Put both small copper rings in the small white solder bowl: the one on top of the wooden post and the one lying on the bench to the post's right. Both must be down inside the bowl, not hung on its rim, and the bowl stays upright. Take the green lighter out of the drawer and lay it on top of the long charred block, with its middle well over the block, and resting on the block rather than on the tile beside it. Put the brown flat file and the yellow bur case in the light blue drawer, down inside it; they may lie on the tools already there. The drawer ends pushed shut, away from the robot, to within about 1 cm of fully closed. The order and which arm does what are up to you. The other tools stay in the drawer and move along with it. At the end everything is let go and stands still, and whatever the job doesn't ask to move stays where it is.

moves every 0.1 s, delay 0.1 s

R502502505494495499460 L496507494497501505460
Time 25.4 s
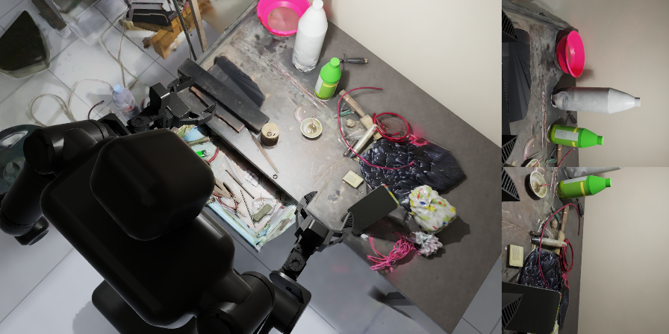C572 R561774322553527580583501445094e479752204 L478772399574524563565500424095e370752301

R505504510488489498460 L492513488494503510460
R508500512486487497463e560508494 L490514486494504512460e477489520
R509499512486487497477e564506498 L490513486494504512460e476489525
R509500512486486496493 L489515486494504513468
R509500513486486496500 L490514486494504513478
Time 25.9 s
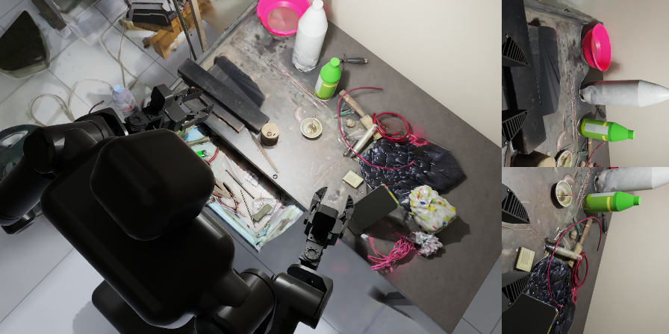C572 R563778326538545581592488464055e500755204 L474780393570544556561503421044e364749307

R509501513486487497500 L490513486494504512489
R508501514486487497500 L491511488494504511500
R508502513486487497500 L491512488494503512500e502507522
R508502513486487497500 L492511488495504512500e505510525
R508503512486487497500 L491511489495504512500
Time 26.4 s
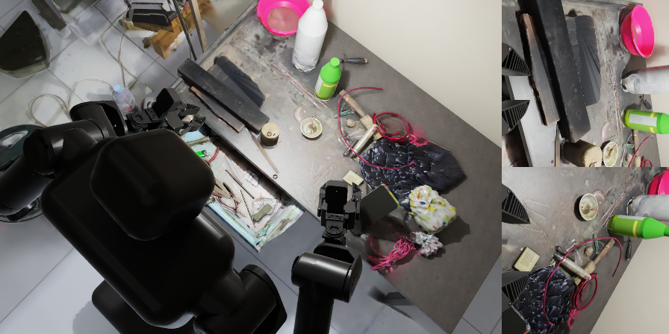C572 R566780332521564574597478491054e530752212 L468788385561566544555505416028e363751315

R508503512486487497500 L491512489494504511500
R508504512485487497500 L493511489494503511500
R508504512485487497500 L492512489494503512500
R509504511485487497500 L494511488494504511500e501499554
R510505510485487497500 L488514493494503513500e494489565
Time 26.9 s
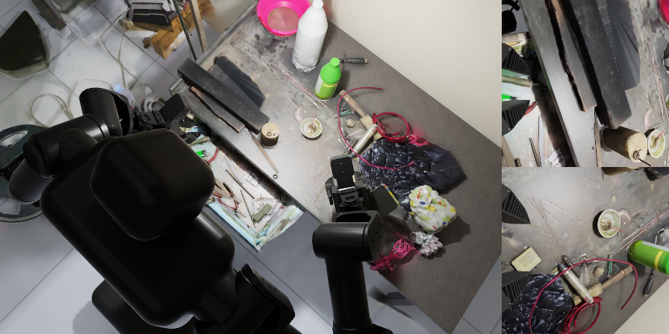C572 R569782337508581559595476520054e554740225 L464796376549581531547505412028e370757327

R510505509485487497500 L486516491493503515500e500489565
R509506509485487497500 L484518490492504517500e499482568
R509507508485487497500 L484520490491504518500e500475571
R508507507485487497500 L484522492491504518500e503472566
R509509507485487497500 L488523493493504516500
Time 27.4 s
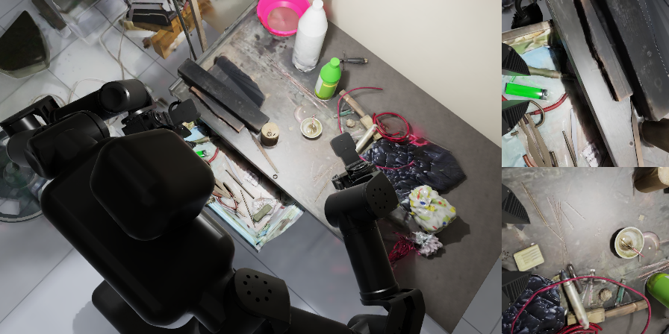C572 R572786341500593536586481548054e567725241 L459803371531593518541505409028e369751353

R510512508485487497500 L493522492493504513500
R511517507486488497500 L495523494494504512500e517488534
R511519506488490498500 L496521497495503510500e517488530
R510517503490492499500 L497517498496502508500
R509514502493494499500 L499514499497502506500
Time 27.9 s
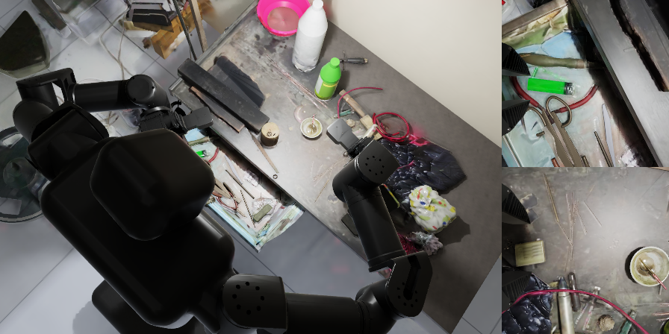C572 R576793345498599513572492569054e570718256 L455814367511599506534502406028e376744371

R507511501495496498500 L500511500498502505500e512495514
R504510500495497499500 L500509501498501504500e510491516
R503508500496497499500 L500507503499501503500
R504507500496497499500 L500507501499501503500
R503507500496497500500 L500506499498501503500e509494511
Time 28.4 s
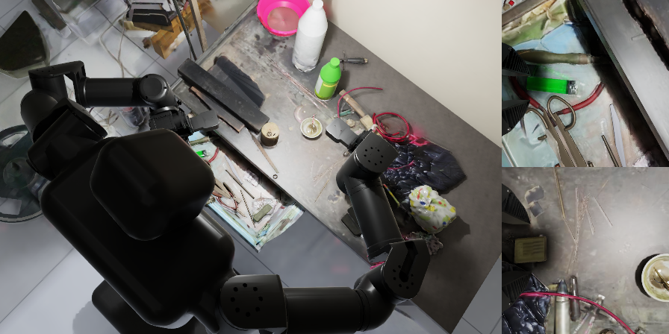C572 R579798345500600504567497574054e569718262 L455819367504600502532501405028e381743376

R503507500496497500500 L500507500498501503500e509491513
R503506499497498499500 L500505504
R502503500 L500503501
hold
hold
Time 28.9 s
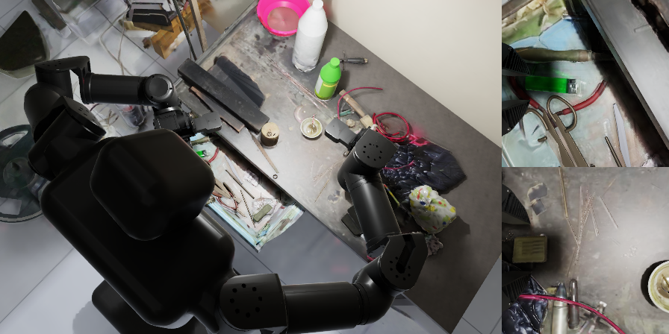C572 R579801345500600500564500577054e569718265 L455821367501600500531500405028e384742379

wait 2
R501513500500498500500 L500513503504506502500
R502526500500496500500 L501526507509513503500
R501527498 L501526503506509502500
R500521498 L500519500e506498504
R500513500 L498512500e502493508
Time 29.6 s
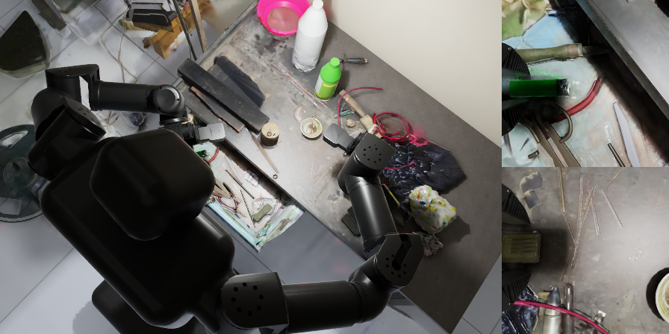C572 R580808346500600500561500579054e568721266 L455829368499600508520508402028e387746377

R500509500 L498507502
R500504500500500500460 L500503501500500500472
R500502500500500500460 L500501501500500500472
R500501500500500500460 L500500500500500500480
R500501500500500500463 L500500500500500500480
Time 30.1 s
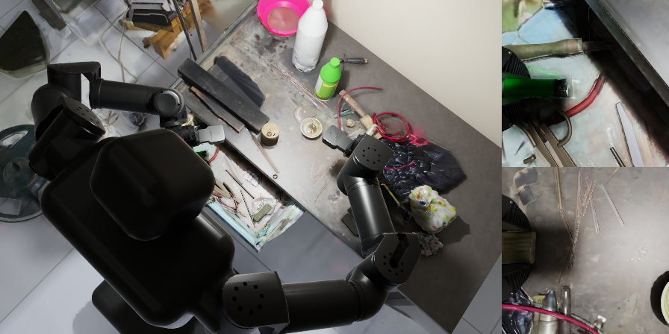C572 R580811346500600500561500579037e567723267 L455832368499600508520508402021e388744379

R500501500500500500463 L500500500500500500480
R500501500500500500463
R500483500 L500478499
R500466500 L500455497
R502471502 L503466502
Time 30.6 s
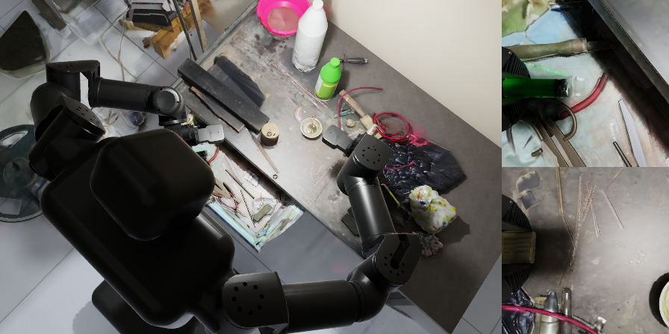C572 R580808345500600499561501579037e567722266 L454826367498600507520508402021e387743380

R501488503 L503489503e502491508
Le502495505
hold
hold
hold
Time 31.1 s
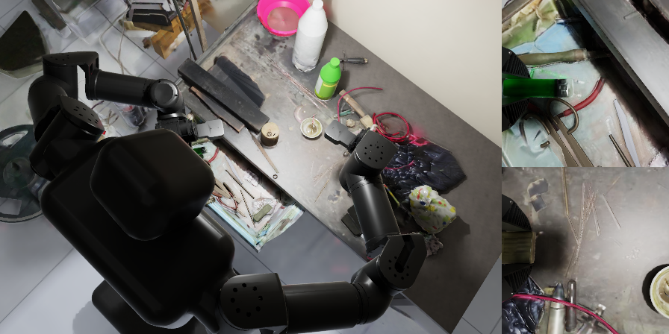C572 R580803346500600500561500579037e568719265 L455821368499600508520508402021e387739383

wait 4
R485500497500495500490 L501489504500504500490
R470500495500489500490 L503478509500508500490
R465502494500487501490 L505475512501509500490
R465502494500487501490 L505475512501509500490e509477518
R465501494500487500490 L504474511501510500490e509473519
R465502494500487500490 L504474514502510500490
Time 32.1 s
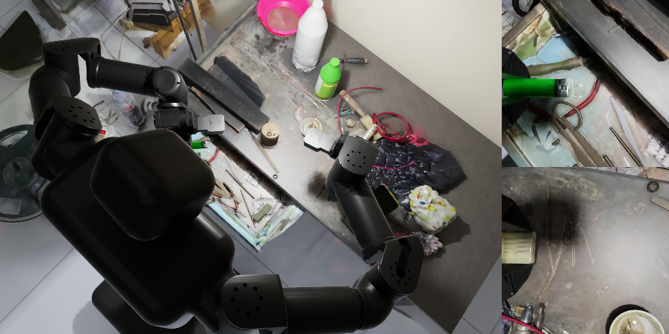C572 R567802344500600500546500589037e569719262 L456811371499600508507508401021e390733388

R465502494500487500490 L505475512500510500490
R464502493500487501490 L505475513500510500490
R466501494499488501490 L506477514501508499490e507478512
R466501493499487500490 L507481515501509499490e509478511
R463501495500486500490 L508481518501510500490
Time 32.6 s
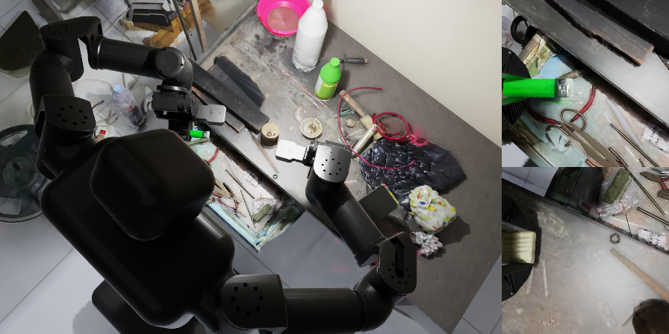C572 R550803341500600500526500597037e569720262 L458799377501600508490508401021e394723394

R465501495500487501490 L509483517501509500490
R466501495500487500490 L511486519501509499490
R464501494500487500490 L512488520501510499490
R464500494500487501490 L511488520502510500490
R465500494500487501490 L512491520501510500490
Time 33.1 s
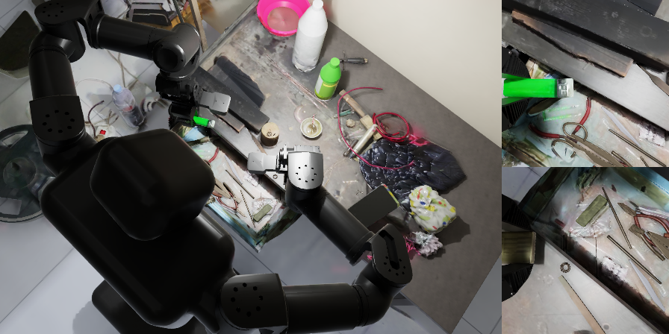C572 R532803338500600500503500600037e568721264 L463793385503600507474508404021e398710399

R464501494500487500490 L514494521501510500490
R466501495500487500490 L514496519501509500490
R466503495500486500490 L514498519500510500490e505477503
R465505495500485500490 L516500523500512500490e506472503
R470505495499488500490 L511499522501509501490
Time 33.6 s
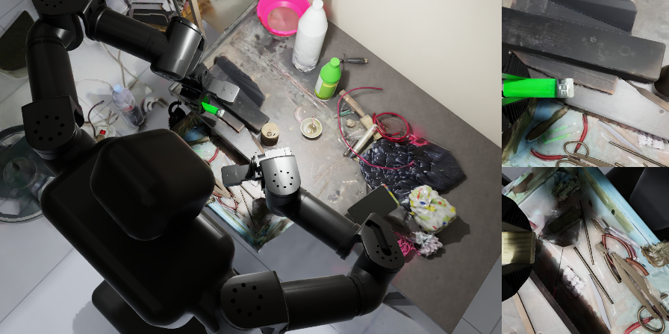C572 R516804336500600501480500598037e566724270 L470791396505600507457508410021e401701401

R477515499499493500490 L511500521501508501490
R480526502500496500490 L515500524501509500490
R482528500500497501490 L512500523501508500490
R488530501 L509503519500507501490
R492534505 L509506516500507501490
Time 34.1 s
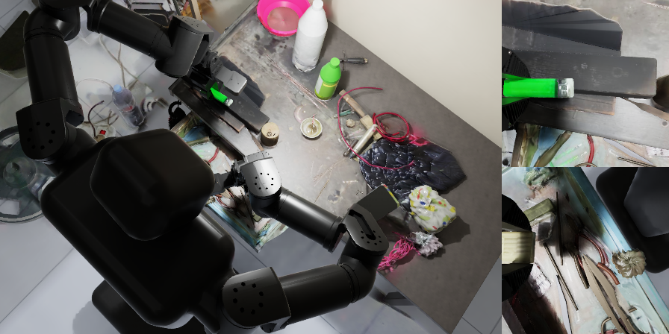C572 R505813336500600501470499595037e561729276 L477791406506600507443509418021e403694401

R494537505 L508507515501506500490
R496534502 L505512510
R499532500 L502517506
R500523499 L500517502
R500514499 L499512501
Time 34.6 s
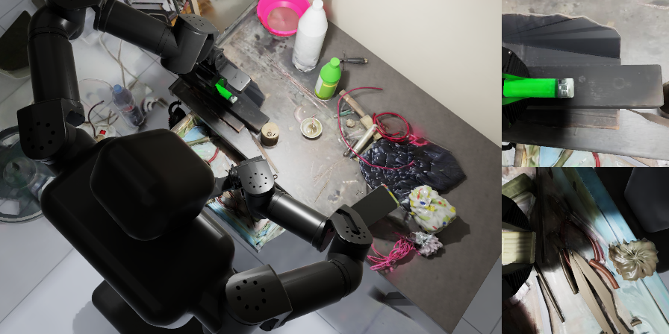C572 R503828337500600500470500595037e556736278 L480796411506600507437509423021e406694402

R499506500500500500514 L500505500500500501514
R499502499500500500509 L500502500500500501512
R499500500500500500508 L499500501500500500510
hold
hold
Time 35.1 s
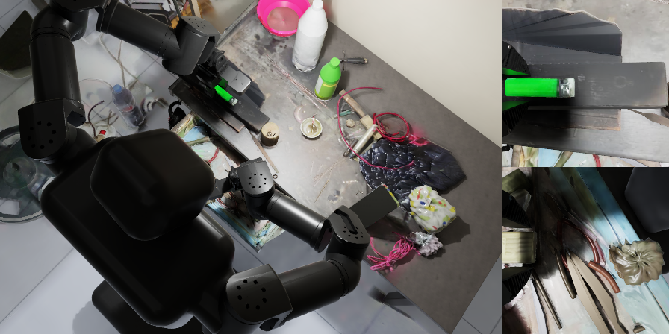C572 R503831337500600500470500595045e555737278 L480798411506600507437509423031e407695402

R500500500 L500499499
R500477500 L500478499
R500454500 L499457499
R500464504 L502466502
R499487503 L502487502
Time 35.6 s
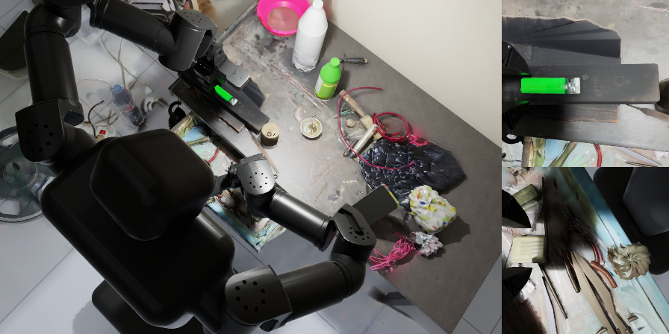C572 R503821337500600500470500595045e557734277 L480789411505600507437509423032e405691401

hold
hold
hold
R505482499500491500478
R509465498500483500478
R517462505501481499483
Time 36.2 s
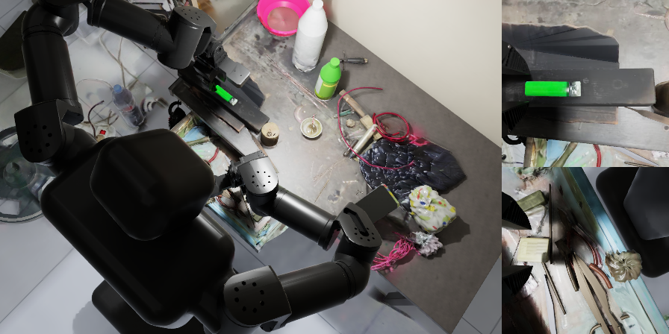C572 R503815336499600499462501592036e560730277 L480787411506600507437509423032e404690401

R519469507501480499493
R520480509501480500500
R520488510501481500500
R520494511500482499500
R521497511500481499500
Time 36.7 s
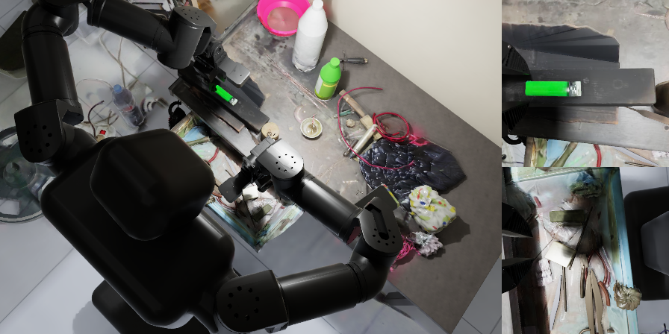C572 R511804339499600499431500572024e566717277 L480787411506600507437509423032e404690401

R520499511501482500500
R519500510501486500500
R515500508500489499500
R509500505500494499500
R507500505500495500500
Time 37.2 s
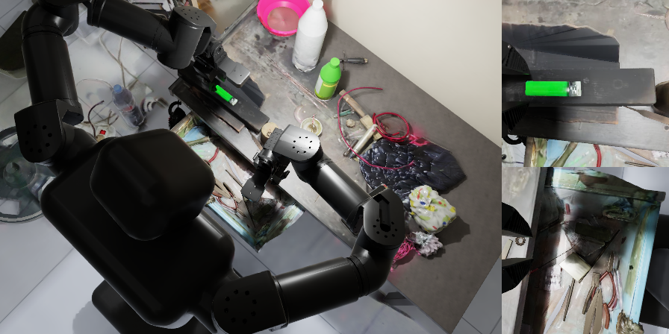C572 R519803343500600500414500552024e566712280 L480787411506600507437509423032e404690401

R507501504500493500500
R509501505500493499500
R508501504500494500500
R508500505501494500500
R508500504501494500500
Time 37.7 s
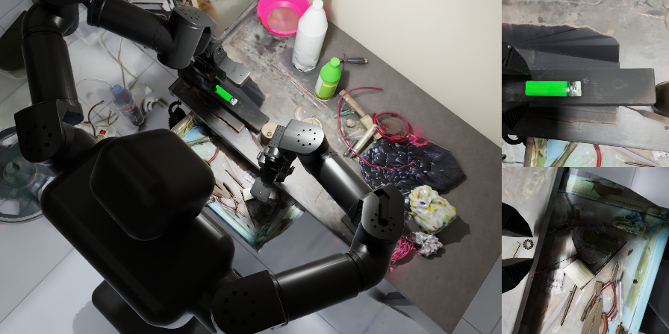C572 R522803345500600500409500542024e565711282 L480787411506600507437509423032e404690401

R504500503500496500500
R502500501
hold
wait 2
R501512501
R501522501
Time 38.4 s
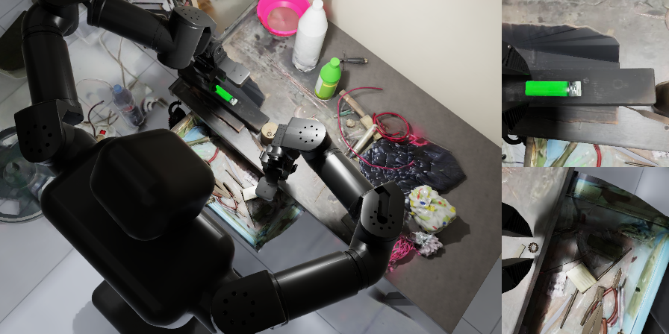C572 R524804346500600500407500537024e564710284 L480787411506600507437509423032e404690401

R500522499
R500515499
R500511501
R500507500500500500476
R499503500500500500476
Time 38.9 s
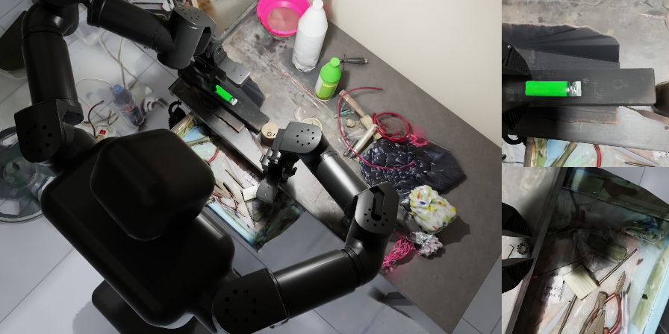C572 R524811346500600500407500537021e563714285 L480787411506600507437509423032e404690401

R501502499500500499483
R501503498499501499487
R501503498499501500487
R501503498500500500487
R501490499
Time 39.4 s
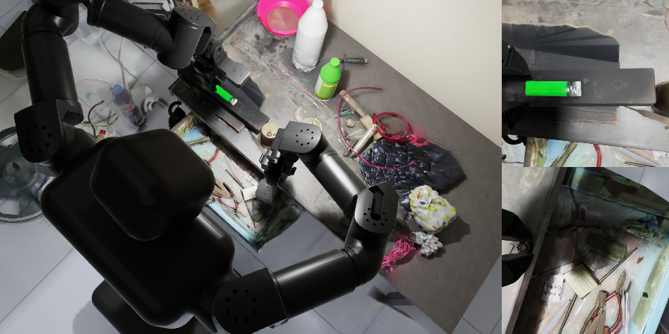C572 R524811346500600500407500538014e563714285 L480787411506600507437509423032e404690401

R501476499
R499479502
R499491503
hold
hold
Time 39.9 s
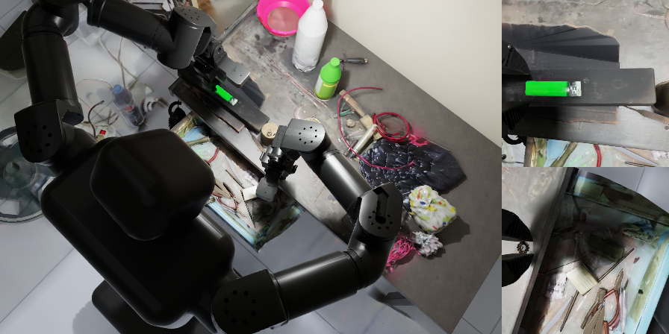C572 R524806346500600500407500538014e564712284 L480787411506600507437509423032e404690401

hold
R506497508499508501490
R512495517499517501490
R516494522500521501490
R514495521500520501490
R515495521499520501490
R514495521499520501490
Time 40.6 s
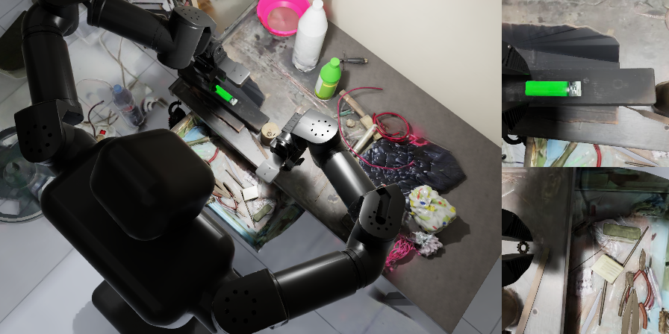C572 R530803354498600499422499563014e563713284 L480787411506600507437509423032e404690401

R515494521500520501490
R515495521500519501490
R515495521500520501490
R514496521499520501490
R514497521499520502490
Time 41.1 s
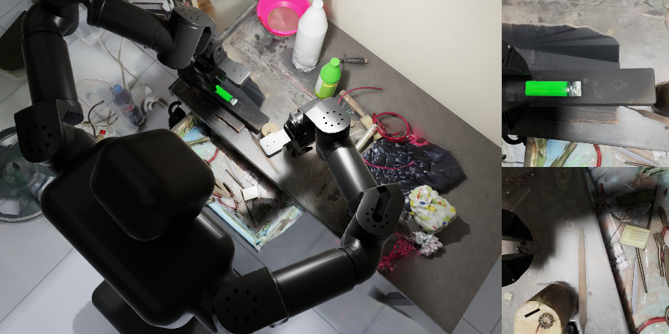C572 R537801364496600499450499586014e561714287 L480787411506600507437509423032e404690401

R514498522500520502490
R516500522500520501490
R515501522499520501490
R515502522499520501490
R516503523499520501490
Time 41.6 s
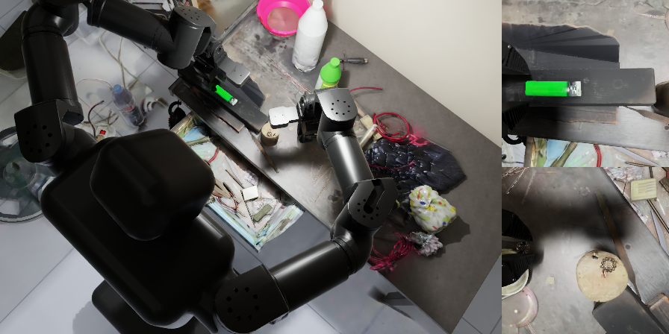C572 R545800375493600500483499599014e557717293 L480787411506600507437509423032e404690401

R515505522499520502490
R515506521500520502490
R511513513500513501490
R505518507500505500490
R501517502
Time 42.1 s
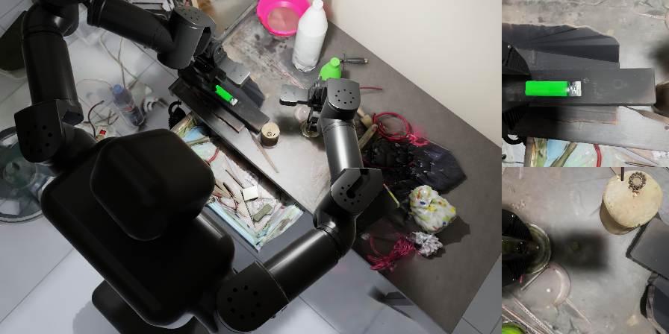C572 R551804385491600501512500599014e549719300 L480787411506600507437509423032e404690401

R501513500
R501507500500501500514
R501503500500500500507
R500500500500500500505
R500499500
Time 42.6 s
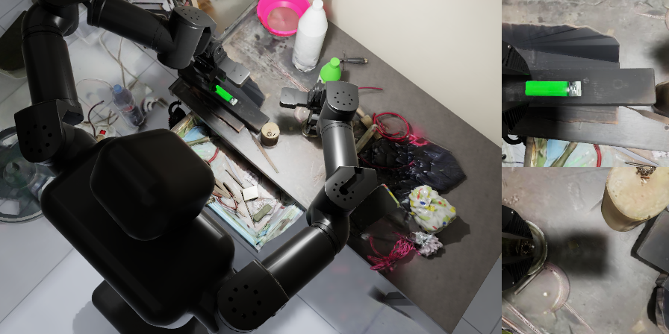C572 R551808385491600501512500599020e547721302 L480787411506600507437509423032e404690401

R501481501
R502463500
R501470503
R499489503
hold
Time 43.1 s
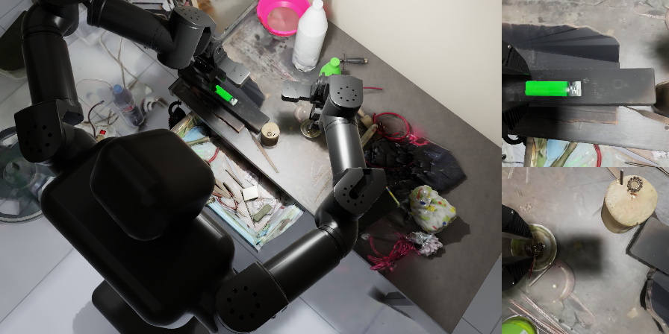C572 R552799385491600501513500599020e551718299 L480787411506600507437509423032e404690401

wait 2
R506491490500503501500 L510498490499499501492
R512482480501506502500 L519496481499498501492
R518476476502508502500 L527495477499499500494
R509483486501505501500 L517497485
R508484485501505501500 L517498485499499500500
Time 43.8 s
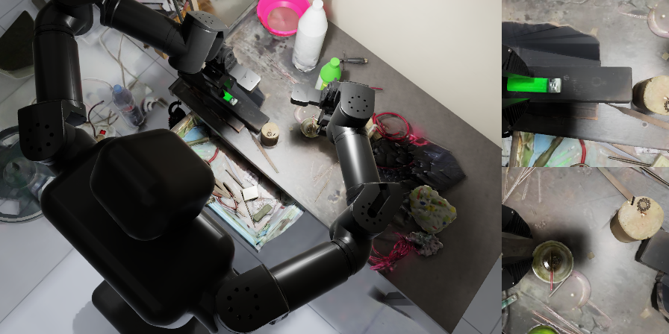C572 R557793377489599502521500598020e559716290 L486785404505600505439507421025e412690402

R511481479501506502500 L520498481499498501500
R518478475501508502500 L527497476499499501500
R510484485501505501500 L518498484
R509486484501504501500 L517499484499498500500
R512484477501506502500 L520499481499497501500
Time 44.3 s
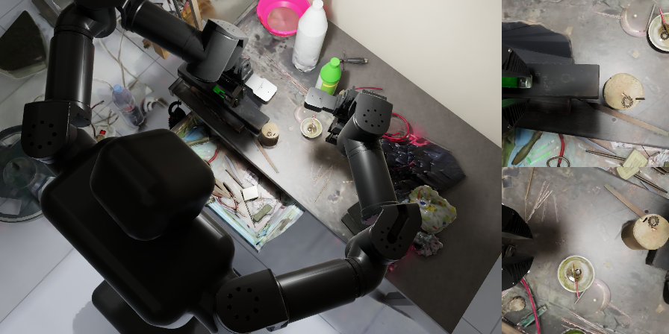C572 R562785368487599504531500595020e565714279 L495784395503600504441505420025e424692401

R517482472501508502500 L527499475
R510488482501505501500 L518500484499499500500
R509490481501504501500 L517501483498498500500
R511488475501506502500 L521501481e528498491
R516486471501507502500 L525501475498499501500e532496489
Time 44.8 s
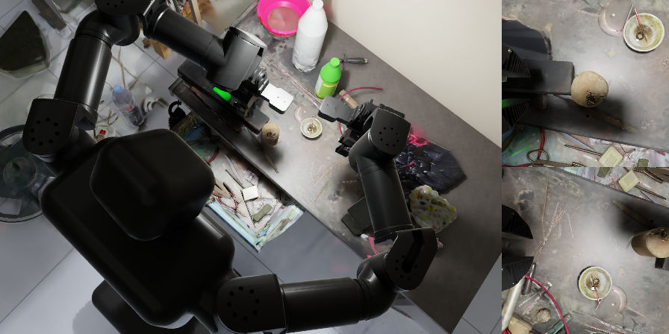C572 R569778356485599507541500591020e570712267 L505784386502600502444503417025e435696399

R510490481501504501500 L518499488
R508492484501504501500 L514500490
R506493484501504501500 L512502488499498500500
R508493485500504501500e503491484 L513502487e517492492
R506494489500503501500e502491489 L511502490e515487492
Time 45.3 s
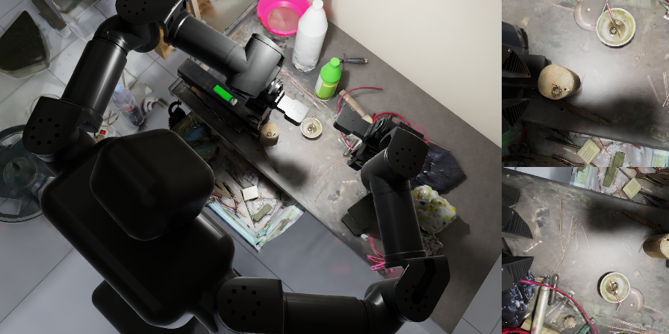C572 R574774346483598509549500587020e572710256 L513784378501600500445500417025e446695395

R507494491 L509499497
R505496492501502500500 L507500496500499500500
R503497494 L506500495
R503497495500502500500 L506501495e510488493
R503497495 L506501495e510484493
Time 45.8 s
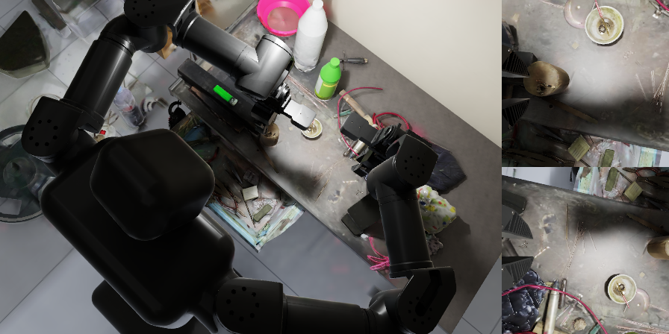C572 R576772342483598510552500586020e573708251 L516784374500600499446500416025e451692392

R504496494501501500500 L506499500
R503496496 L504500500
R501498499 L502501499
Le503495497
Le503495497
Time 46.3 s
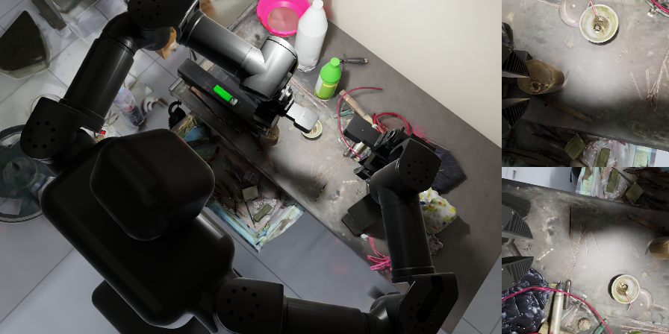C572 R577771340483598511553500585020e573707249 L518785373500600500446500416025e453689391

L502499502
L502499501
hold
hold
hold
hold
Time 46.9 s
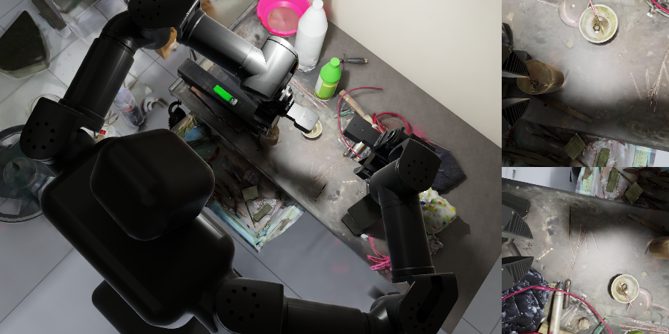C572 R577771340483598511553500585020e573707249 L518785373500600500446500416025e454688390

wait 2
L500512501
L500521501
L497524500
L498517500
L499513500
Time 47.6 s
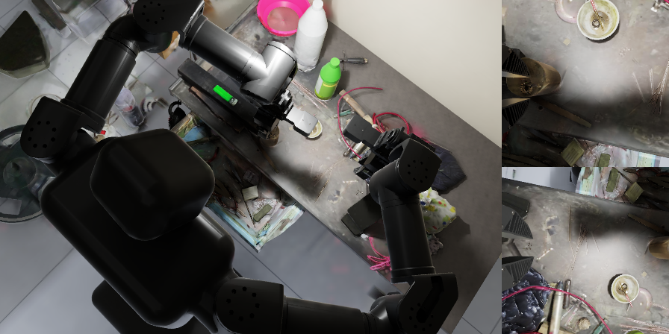C572 R577771340483598511553500585020e573707249 L518791374501600500446500416025e454691390

L500508500500499501475e504500498
L499504499500499501475e503497498
L501503502501500500483
L498503502501500500487
L498503502500500500487
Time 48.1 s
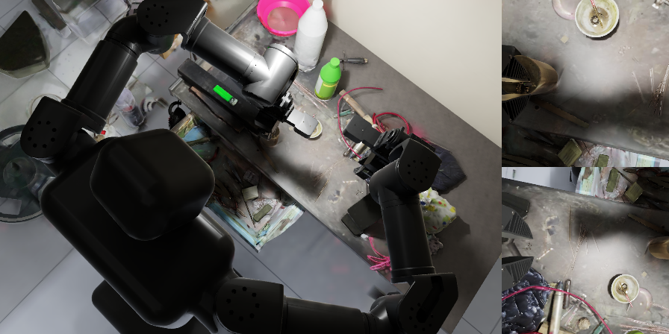C572 R577771340483598511553500585020e573707249 L518793373500600500447500415014e455691389

L497503502500500501487
L497493501
L497481501
L500483500
L501493501
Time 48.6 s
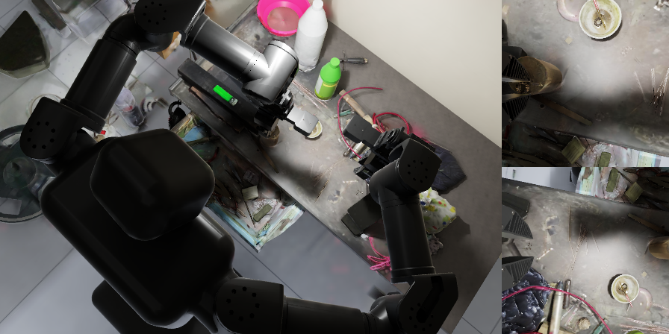C572 R577771340483598511553500585020e573707249 L518789374500600500447500415014e455689389

hold
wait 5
L514500504498499496490
L529499508496498492490
L536498512495497491490
L522499507497498495490
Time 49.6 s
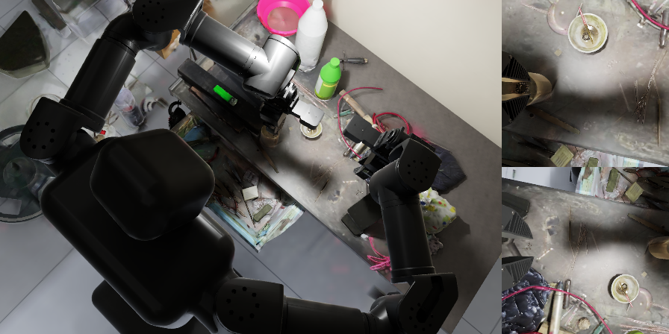C572 R577771340483598511553500585020e573707249 L525788376507600496448500415014e455689390

L522503507497498494490
L530506507495498492490
L534507511495497491490
L532513510496497492490e505525497
L530520508496498493490e508529495
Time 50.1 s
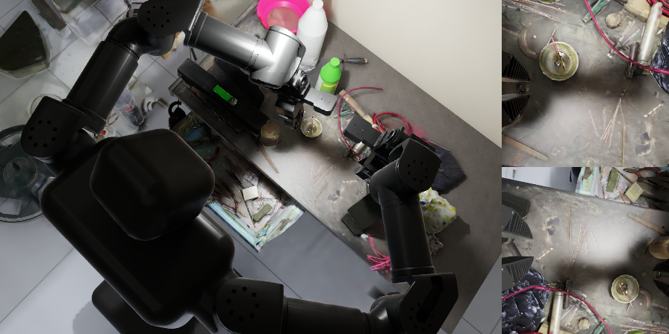C572 R577771340483598511553500585020e573707249 L539790381520598490451501413014e456694389

L523520502495498495490
L521521504496498496490
L524524507497498495490
L518523506497498496490
L508521503
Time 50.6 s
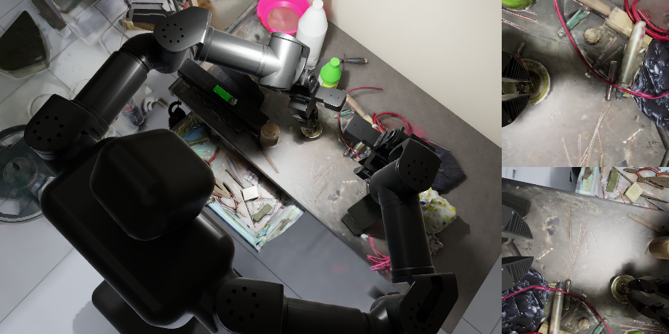C572 R577771340483598511553500585020e573707249 L551800383529594485453500412014e460705386

L504520502
L502517499e501517495
L501513500e499515497
L502505498499499499514
L501501500500499499507
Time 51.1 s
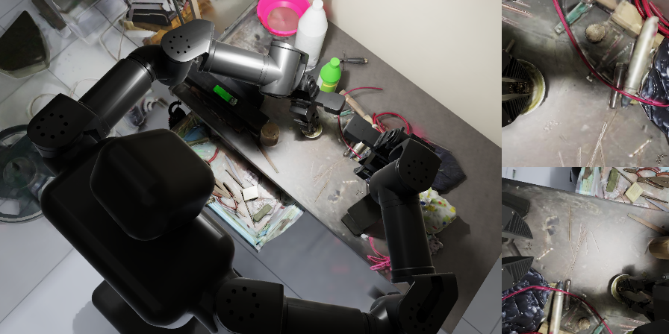C572 R577771340483598511553500585020e573707249 L553808384530594484454500411014e461712383

L502498499500500499505
L501498499
L499480500
L497462502
L501469504
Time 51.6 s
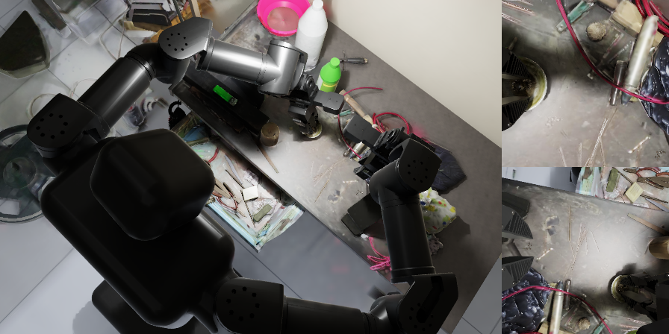C572 R577771340483598511553500585020e573707249 L552805384530594484454499411021e460711385

L503487501
hold
hold
hold
L489500491503506503500
L477500481506512506500
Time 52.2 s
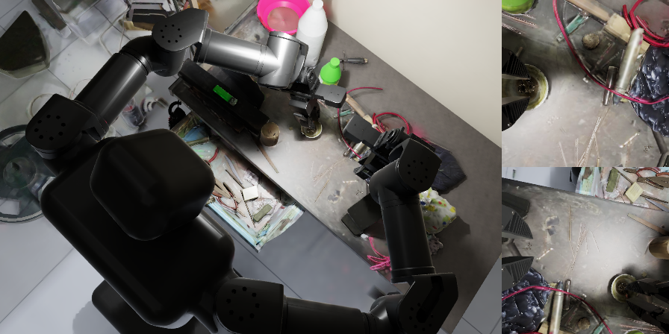C572 R577771340483598511553500585020e573707249 L551799384530594484453500412021e459707387

L480499484504510505500
L480499484504510505500
L475500483506512506500
L482500483505510505500e498498502
L482500484505509504500e498500502
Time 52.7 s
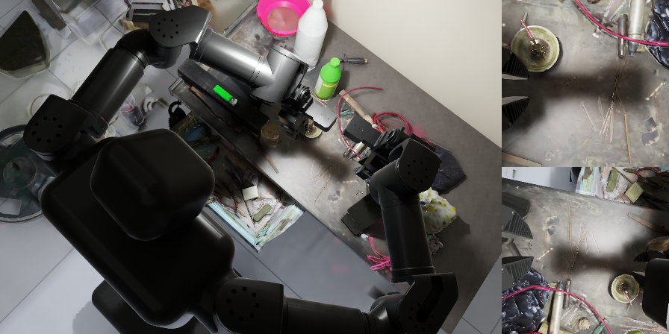C572 R577771340483598511553500585020e573707249 L540799375517598488437502423021e457702388

L478500477504509504500
L477500475504510505500
L478499477504510505500
L479499476504510505500
L481499478504508504500e503502498
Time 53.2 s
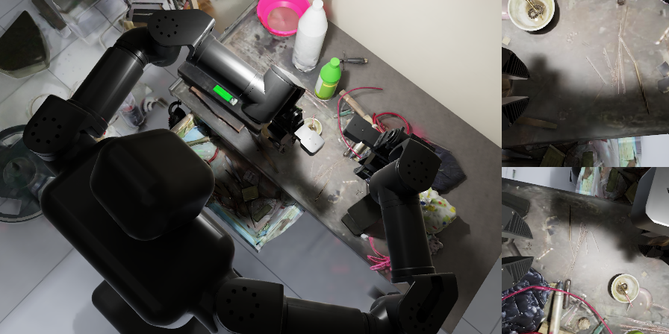C572 R577771340483598511553500585020e573707249 L529800364508600494425501434021e458700388

L486499483503506503500e502505498
L487504490501505502500
L489506499502505502500
L489507503502504502500
L493504503501503501500
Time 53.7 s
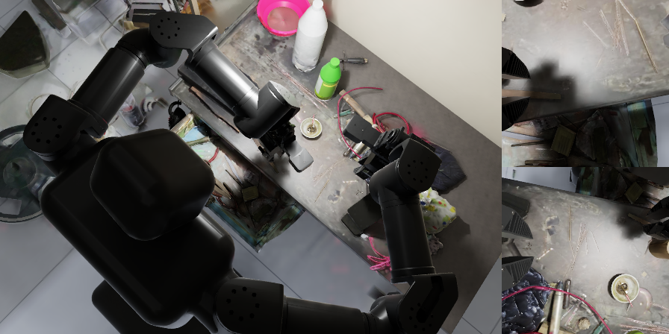C572 R577771340483598511553500585020e573707249 L522801359502600498419501442021e458701388

L494503502
L494503503501502501500
L494504503
L494504502501502501500e497505502
L496502502
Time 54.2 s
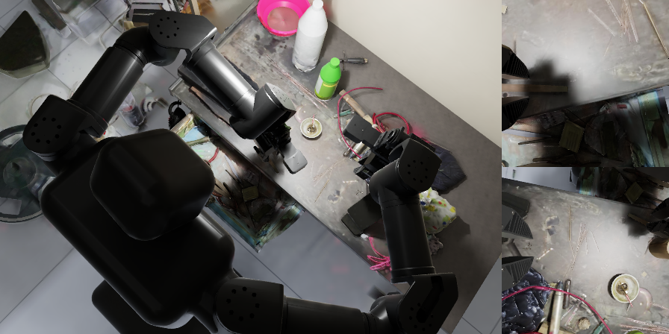C572 R577771340483598511553500585020e573707249 L519803360500600500417500445021e457701388

L497501499
hold
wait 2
L501513500
L501523499
L499523499
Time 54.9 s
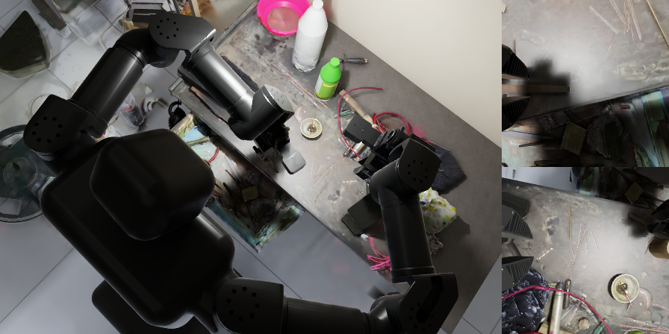C572 R577771340483598511553500585020e573707249 L519806360500600500416500445021e457703388

L499515499
L501511500
L500507500500500500480
L500503501500500500480e498507500
L500503501501500500486e498507500
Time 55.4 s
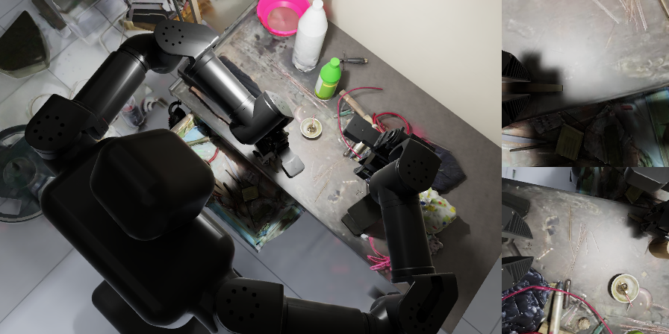C572 R577771340483598511553500585020e573707249 L519811360500600499416500445013e457707387

L500500500500500500491
L500500500500500500491
L501500501501500500491
L502500502
hold
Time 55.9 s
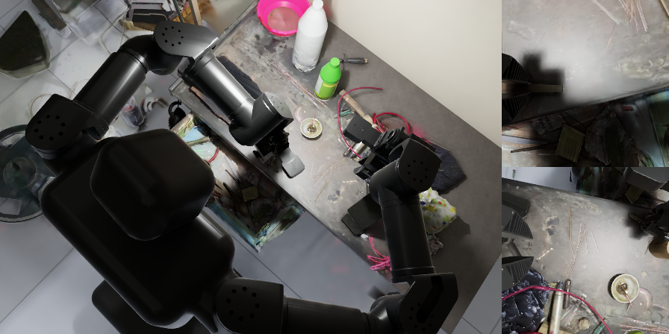C572 R577771340483598511553500585020e573707249 L519811360500600501416500446010e457708387

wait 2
L495488496500494500491
L490476491499488500491
L495482490498492499491
L499494495
L499500498
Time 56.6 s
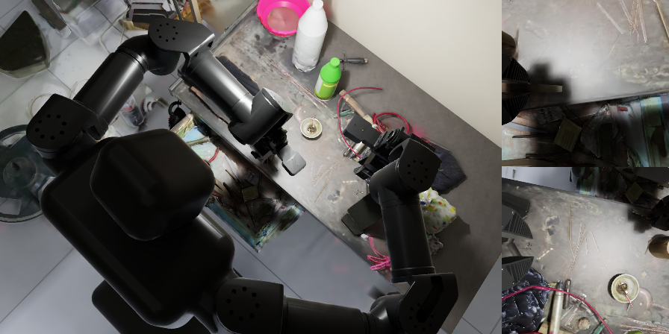C572 R577771340483598511553500585020e573707249 L517805359500600500422500437010e455709388

hold
hold
L487500492500497500491
L473499485500494500491
L469499480499494501491
L469501487498495500491e483515505
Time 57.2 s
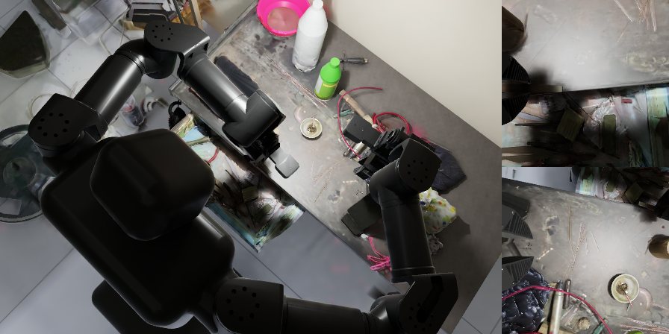C572 R577771340483598511553500585020e573707249 L510805356500600502426501432010e452714389

L467503495498495500491e480503510
L467503503500494500491
L471511503500494499491
L471520501500495500491
L473521499499496501491e482503506
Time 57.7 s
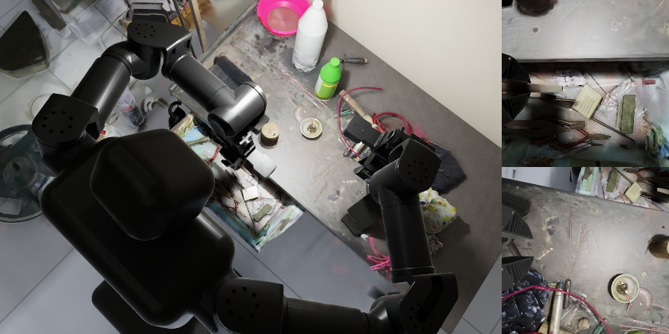C572 R577771340483598511553500585020e573707249 L494808355501600501433501426010e442720393

L485526498e494497504
L495532504
L497535501
L497534498
L498532498e509503496
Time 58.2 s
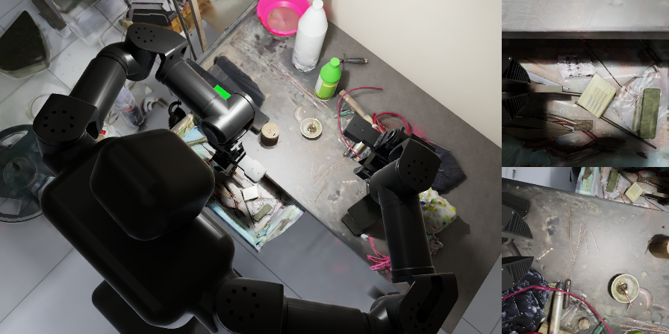C572 R577771340483598511553500585020e573707249 L489823355501600500435501424010e438723393

L498522499e509498497
L499513504
L501505503501500500514
L500501501500500500511
L500499500500500500509
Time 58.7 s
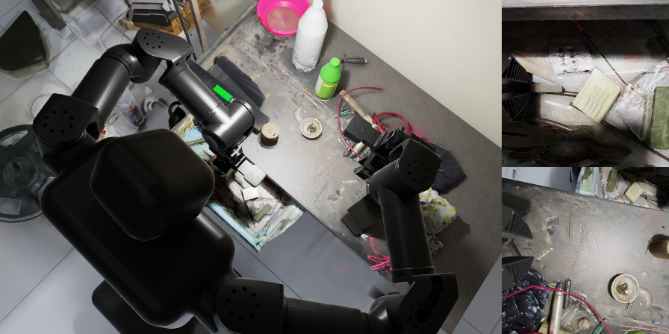C572 R577771340483598511553500585020e573707249 L489831354500600500435500424014e440723392

Le505492501
L501476500e503481506
L502453502
L505464503
L505487502
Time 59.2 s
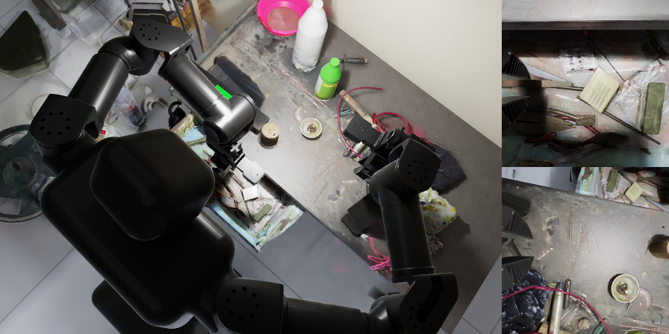C572 R577771340483598511553500585020e573707249 L488821354499600500435500424020e441718394

hold
hold
hold
L488496494499499497480
L475492487498498494480
L470491482497498494487
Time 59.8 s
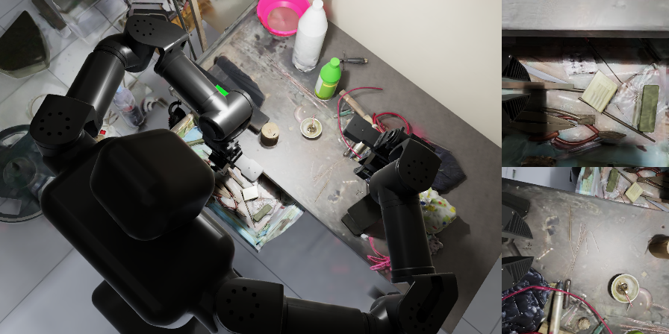C572 R577771340483598511553500585020e573707249 L486818353503600500436502423007e437717395

L470494481497499495500e471499507
L468497482498499495500e470499506
L467499486499499496500
L467500484498499497500
L466501483497499496500
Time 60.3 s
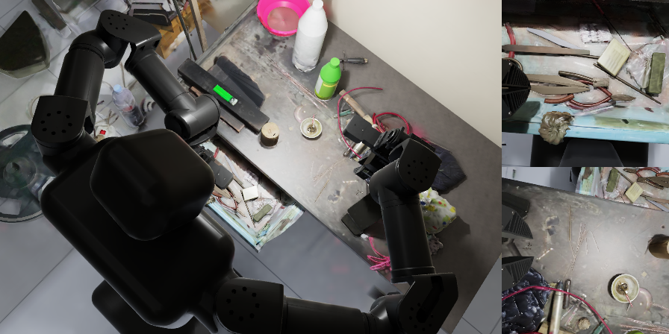C572 R577771340483598511553500585020e573707249 L471815346513599498439506421000e420718398

L466501484497499496500
L465502484498499497500
L465503483498499496500
L467504483497499497500
L476517486
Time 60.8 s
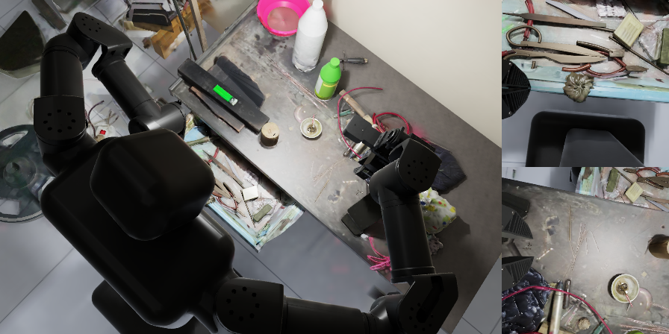C572 R577771340483598511553500585020e573707249 L456816340521598496441510420000e403720397

L487530492
L489533495e494517492
L498521503e496509496
L508510511
L521503523
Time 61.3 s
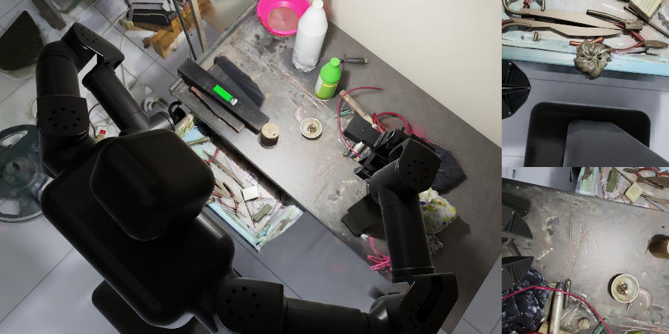C572 R577771340483598511553500585020e573707249 L451827337521598494441507420000e397724395

L527501528
L526500527503499497500
L527499530503499496500
L525499527
L520500523
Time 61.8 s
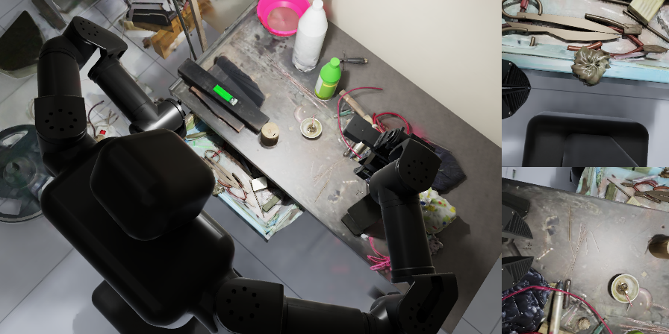C572 R577771340483598511553500585020e573707249 L460827347521598492440506420000e400721397

L524500529503499498500
L526500529
L523499525
L524498527503499498500e504500501
L521499524e505501500
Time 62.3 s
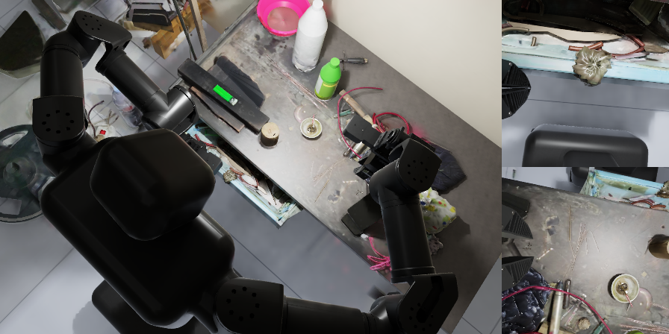C572 R577771340483598511553500585020e573707249 L469828357521598493441507420000e404718398

L521500523
L515499516
L513499514
L512499512
L513499515
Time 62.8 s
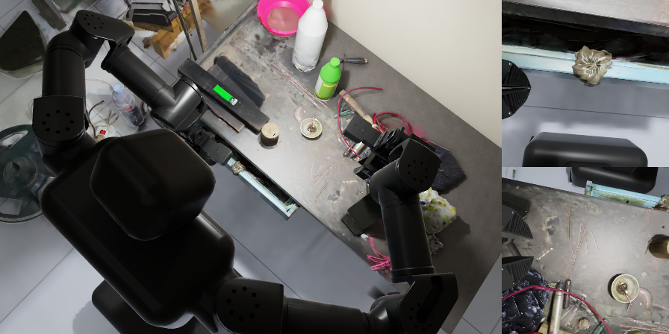C572 R577771340483598511553500585020e573707249 L475828364521598493441507420000e406718398

L512499514
L510499512
L509499510
L509499510
L509499511
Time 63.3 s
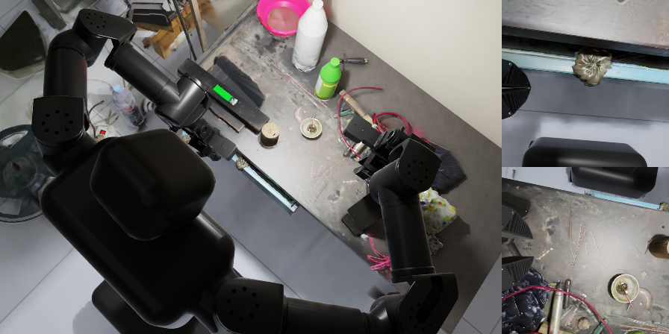C572 R577771340483598511553500585020e573707249 L478828367521598494441507420000e408717399

L508499510
L506499507
L504499505
L504499504
L504499504
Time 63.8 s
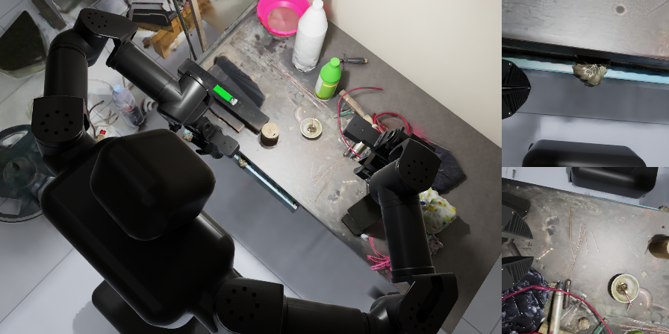C572 R577771340483598511553500585020e573707249 L480828369521598494441508420000e409717399

L504499504
L503499503
L502499503
L502499502
L502499502
L501500502
L501500502
L501499502
L501499502
L501500502
L501500502
L501500502
L501499502
L492490491
L482480481
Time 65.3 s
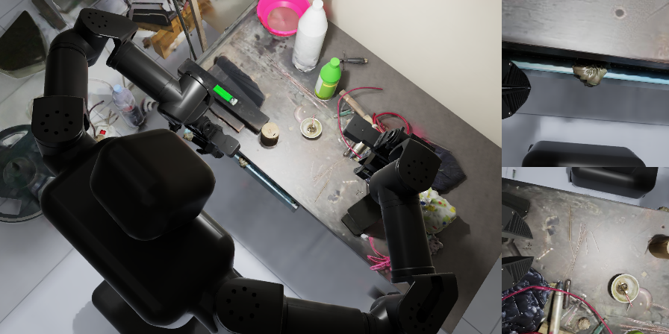C572 R577771340483598511553500585020e573707249 L480827370522597495442509419000e408716399

L482465478498501501525
L488455484498501501525
L498469493500501500521
L498490494499501500508
L495501494e496504499
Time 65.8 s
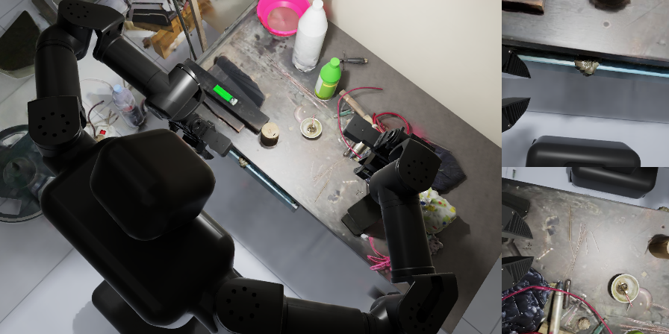C572 R577771340483598511553500585020e573707249 L476812365523597496442510419023e403711400

L495502494
L494502493
L494502493
L496501496
L498501498
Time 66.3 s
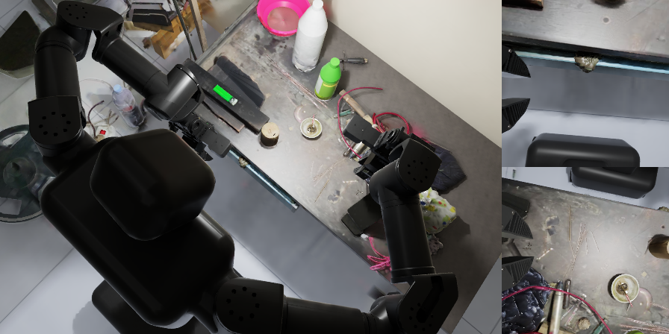C572 R577771340483598511553500585020e573707249 L476812364522597495441509420024e402712399

L498501499
hold
hold
hold
hold
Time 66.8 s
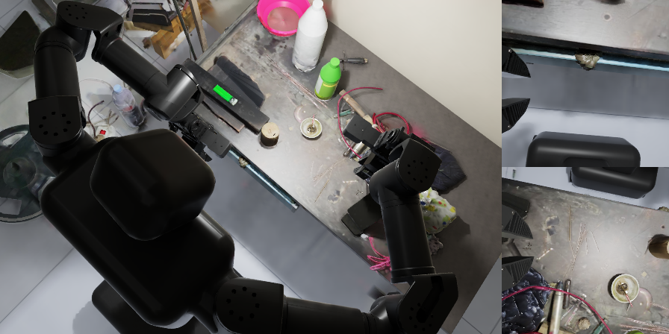C572 R577771340483598511553500585020e573707249 L475812364522597494441509420024e402712399

hold
hold
hold
hold
hold
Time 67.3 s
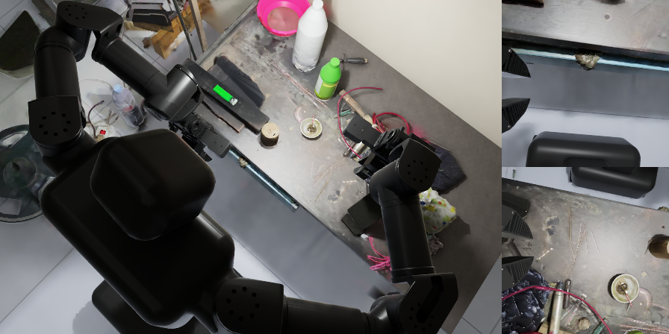C572 R577771340483598511553500585020e573707249 L475812364522597494441509420024e402712399

hold
hold
hold
hold
hold
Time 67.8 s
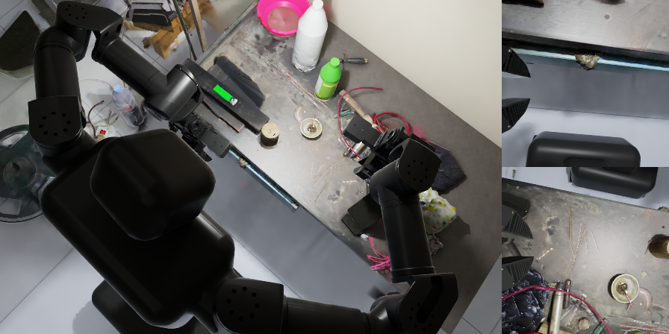C572 R577771340483598511553500585020e573707249 L475812364522597494441509420024e402712399

done
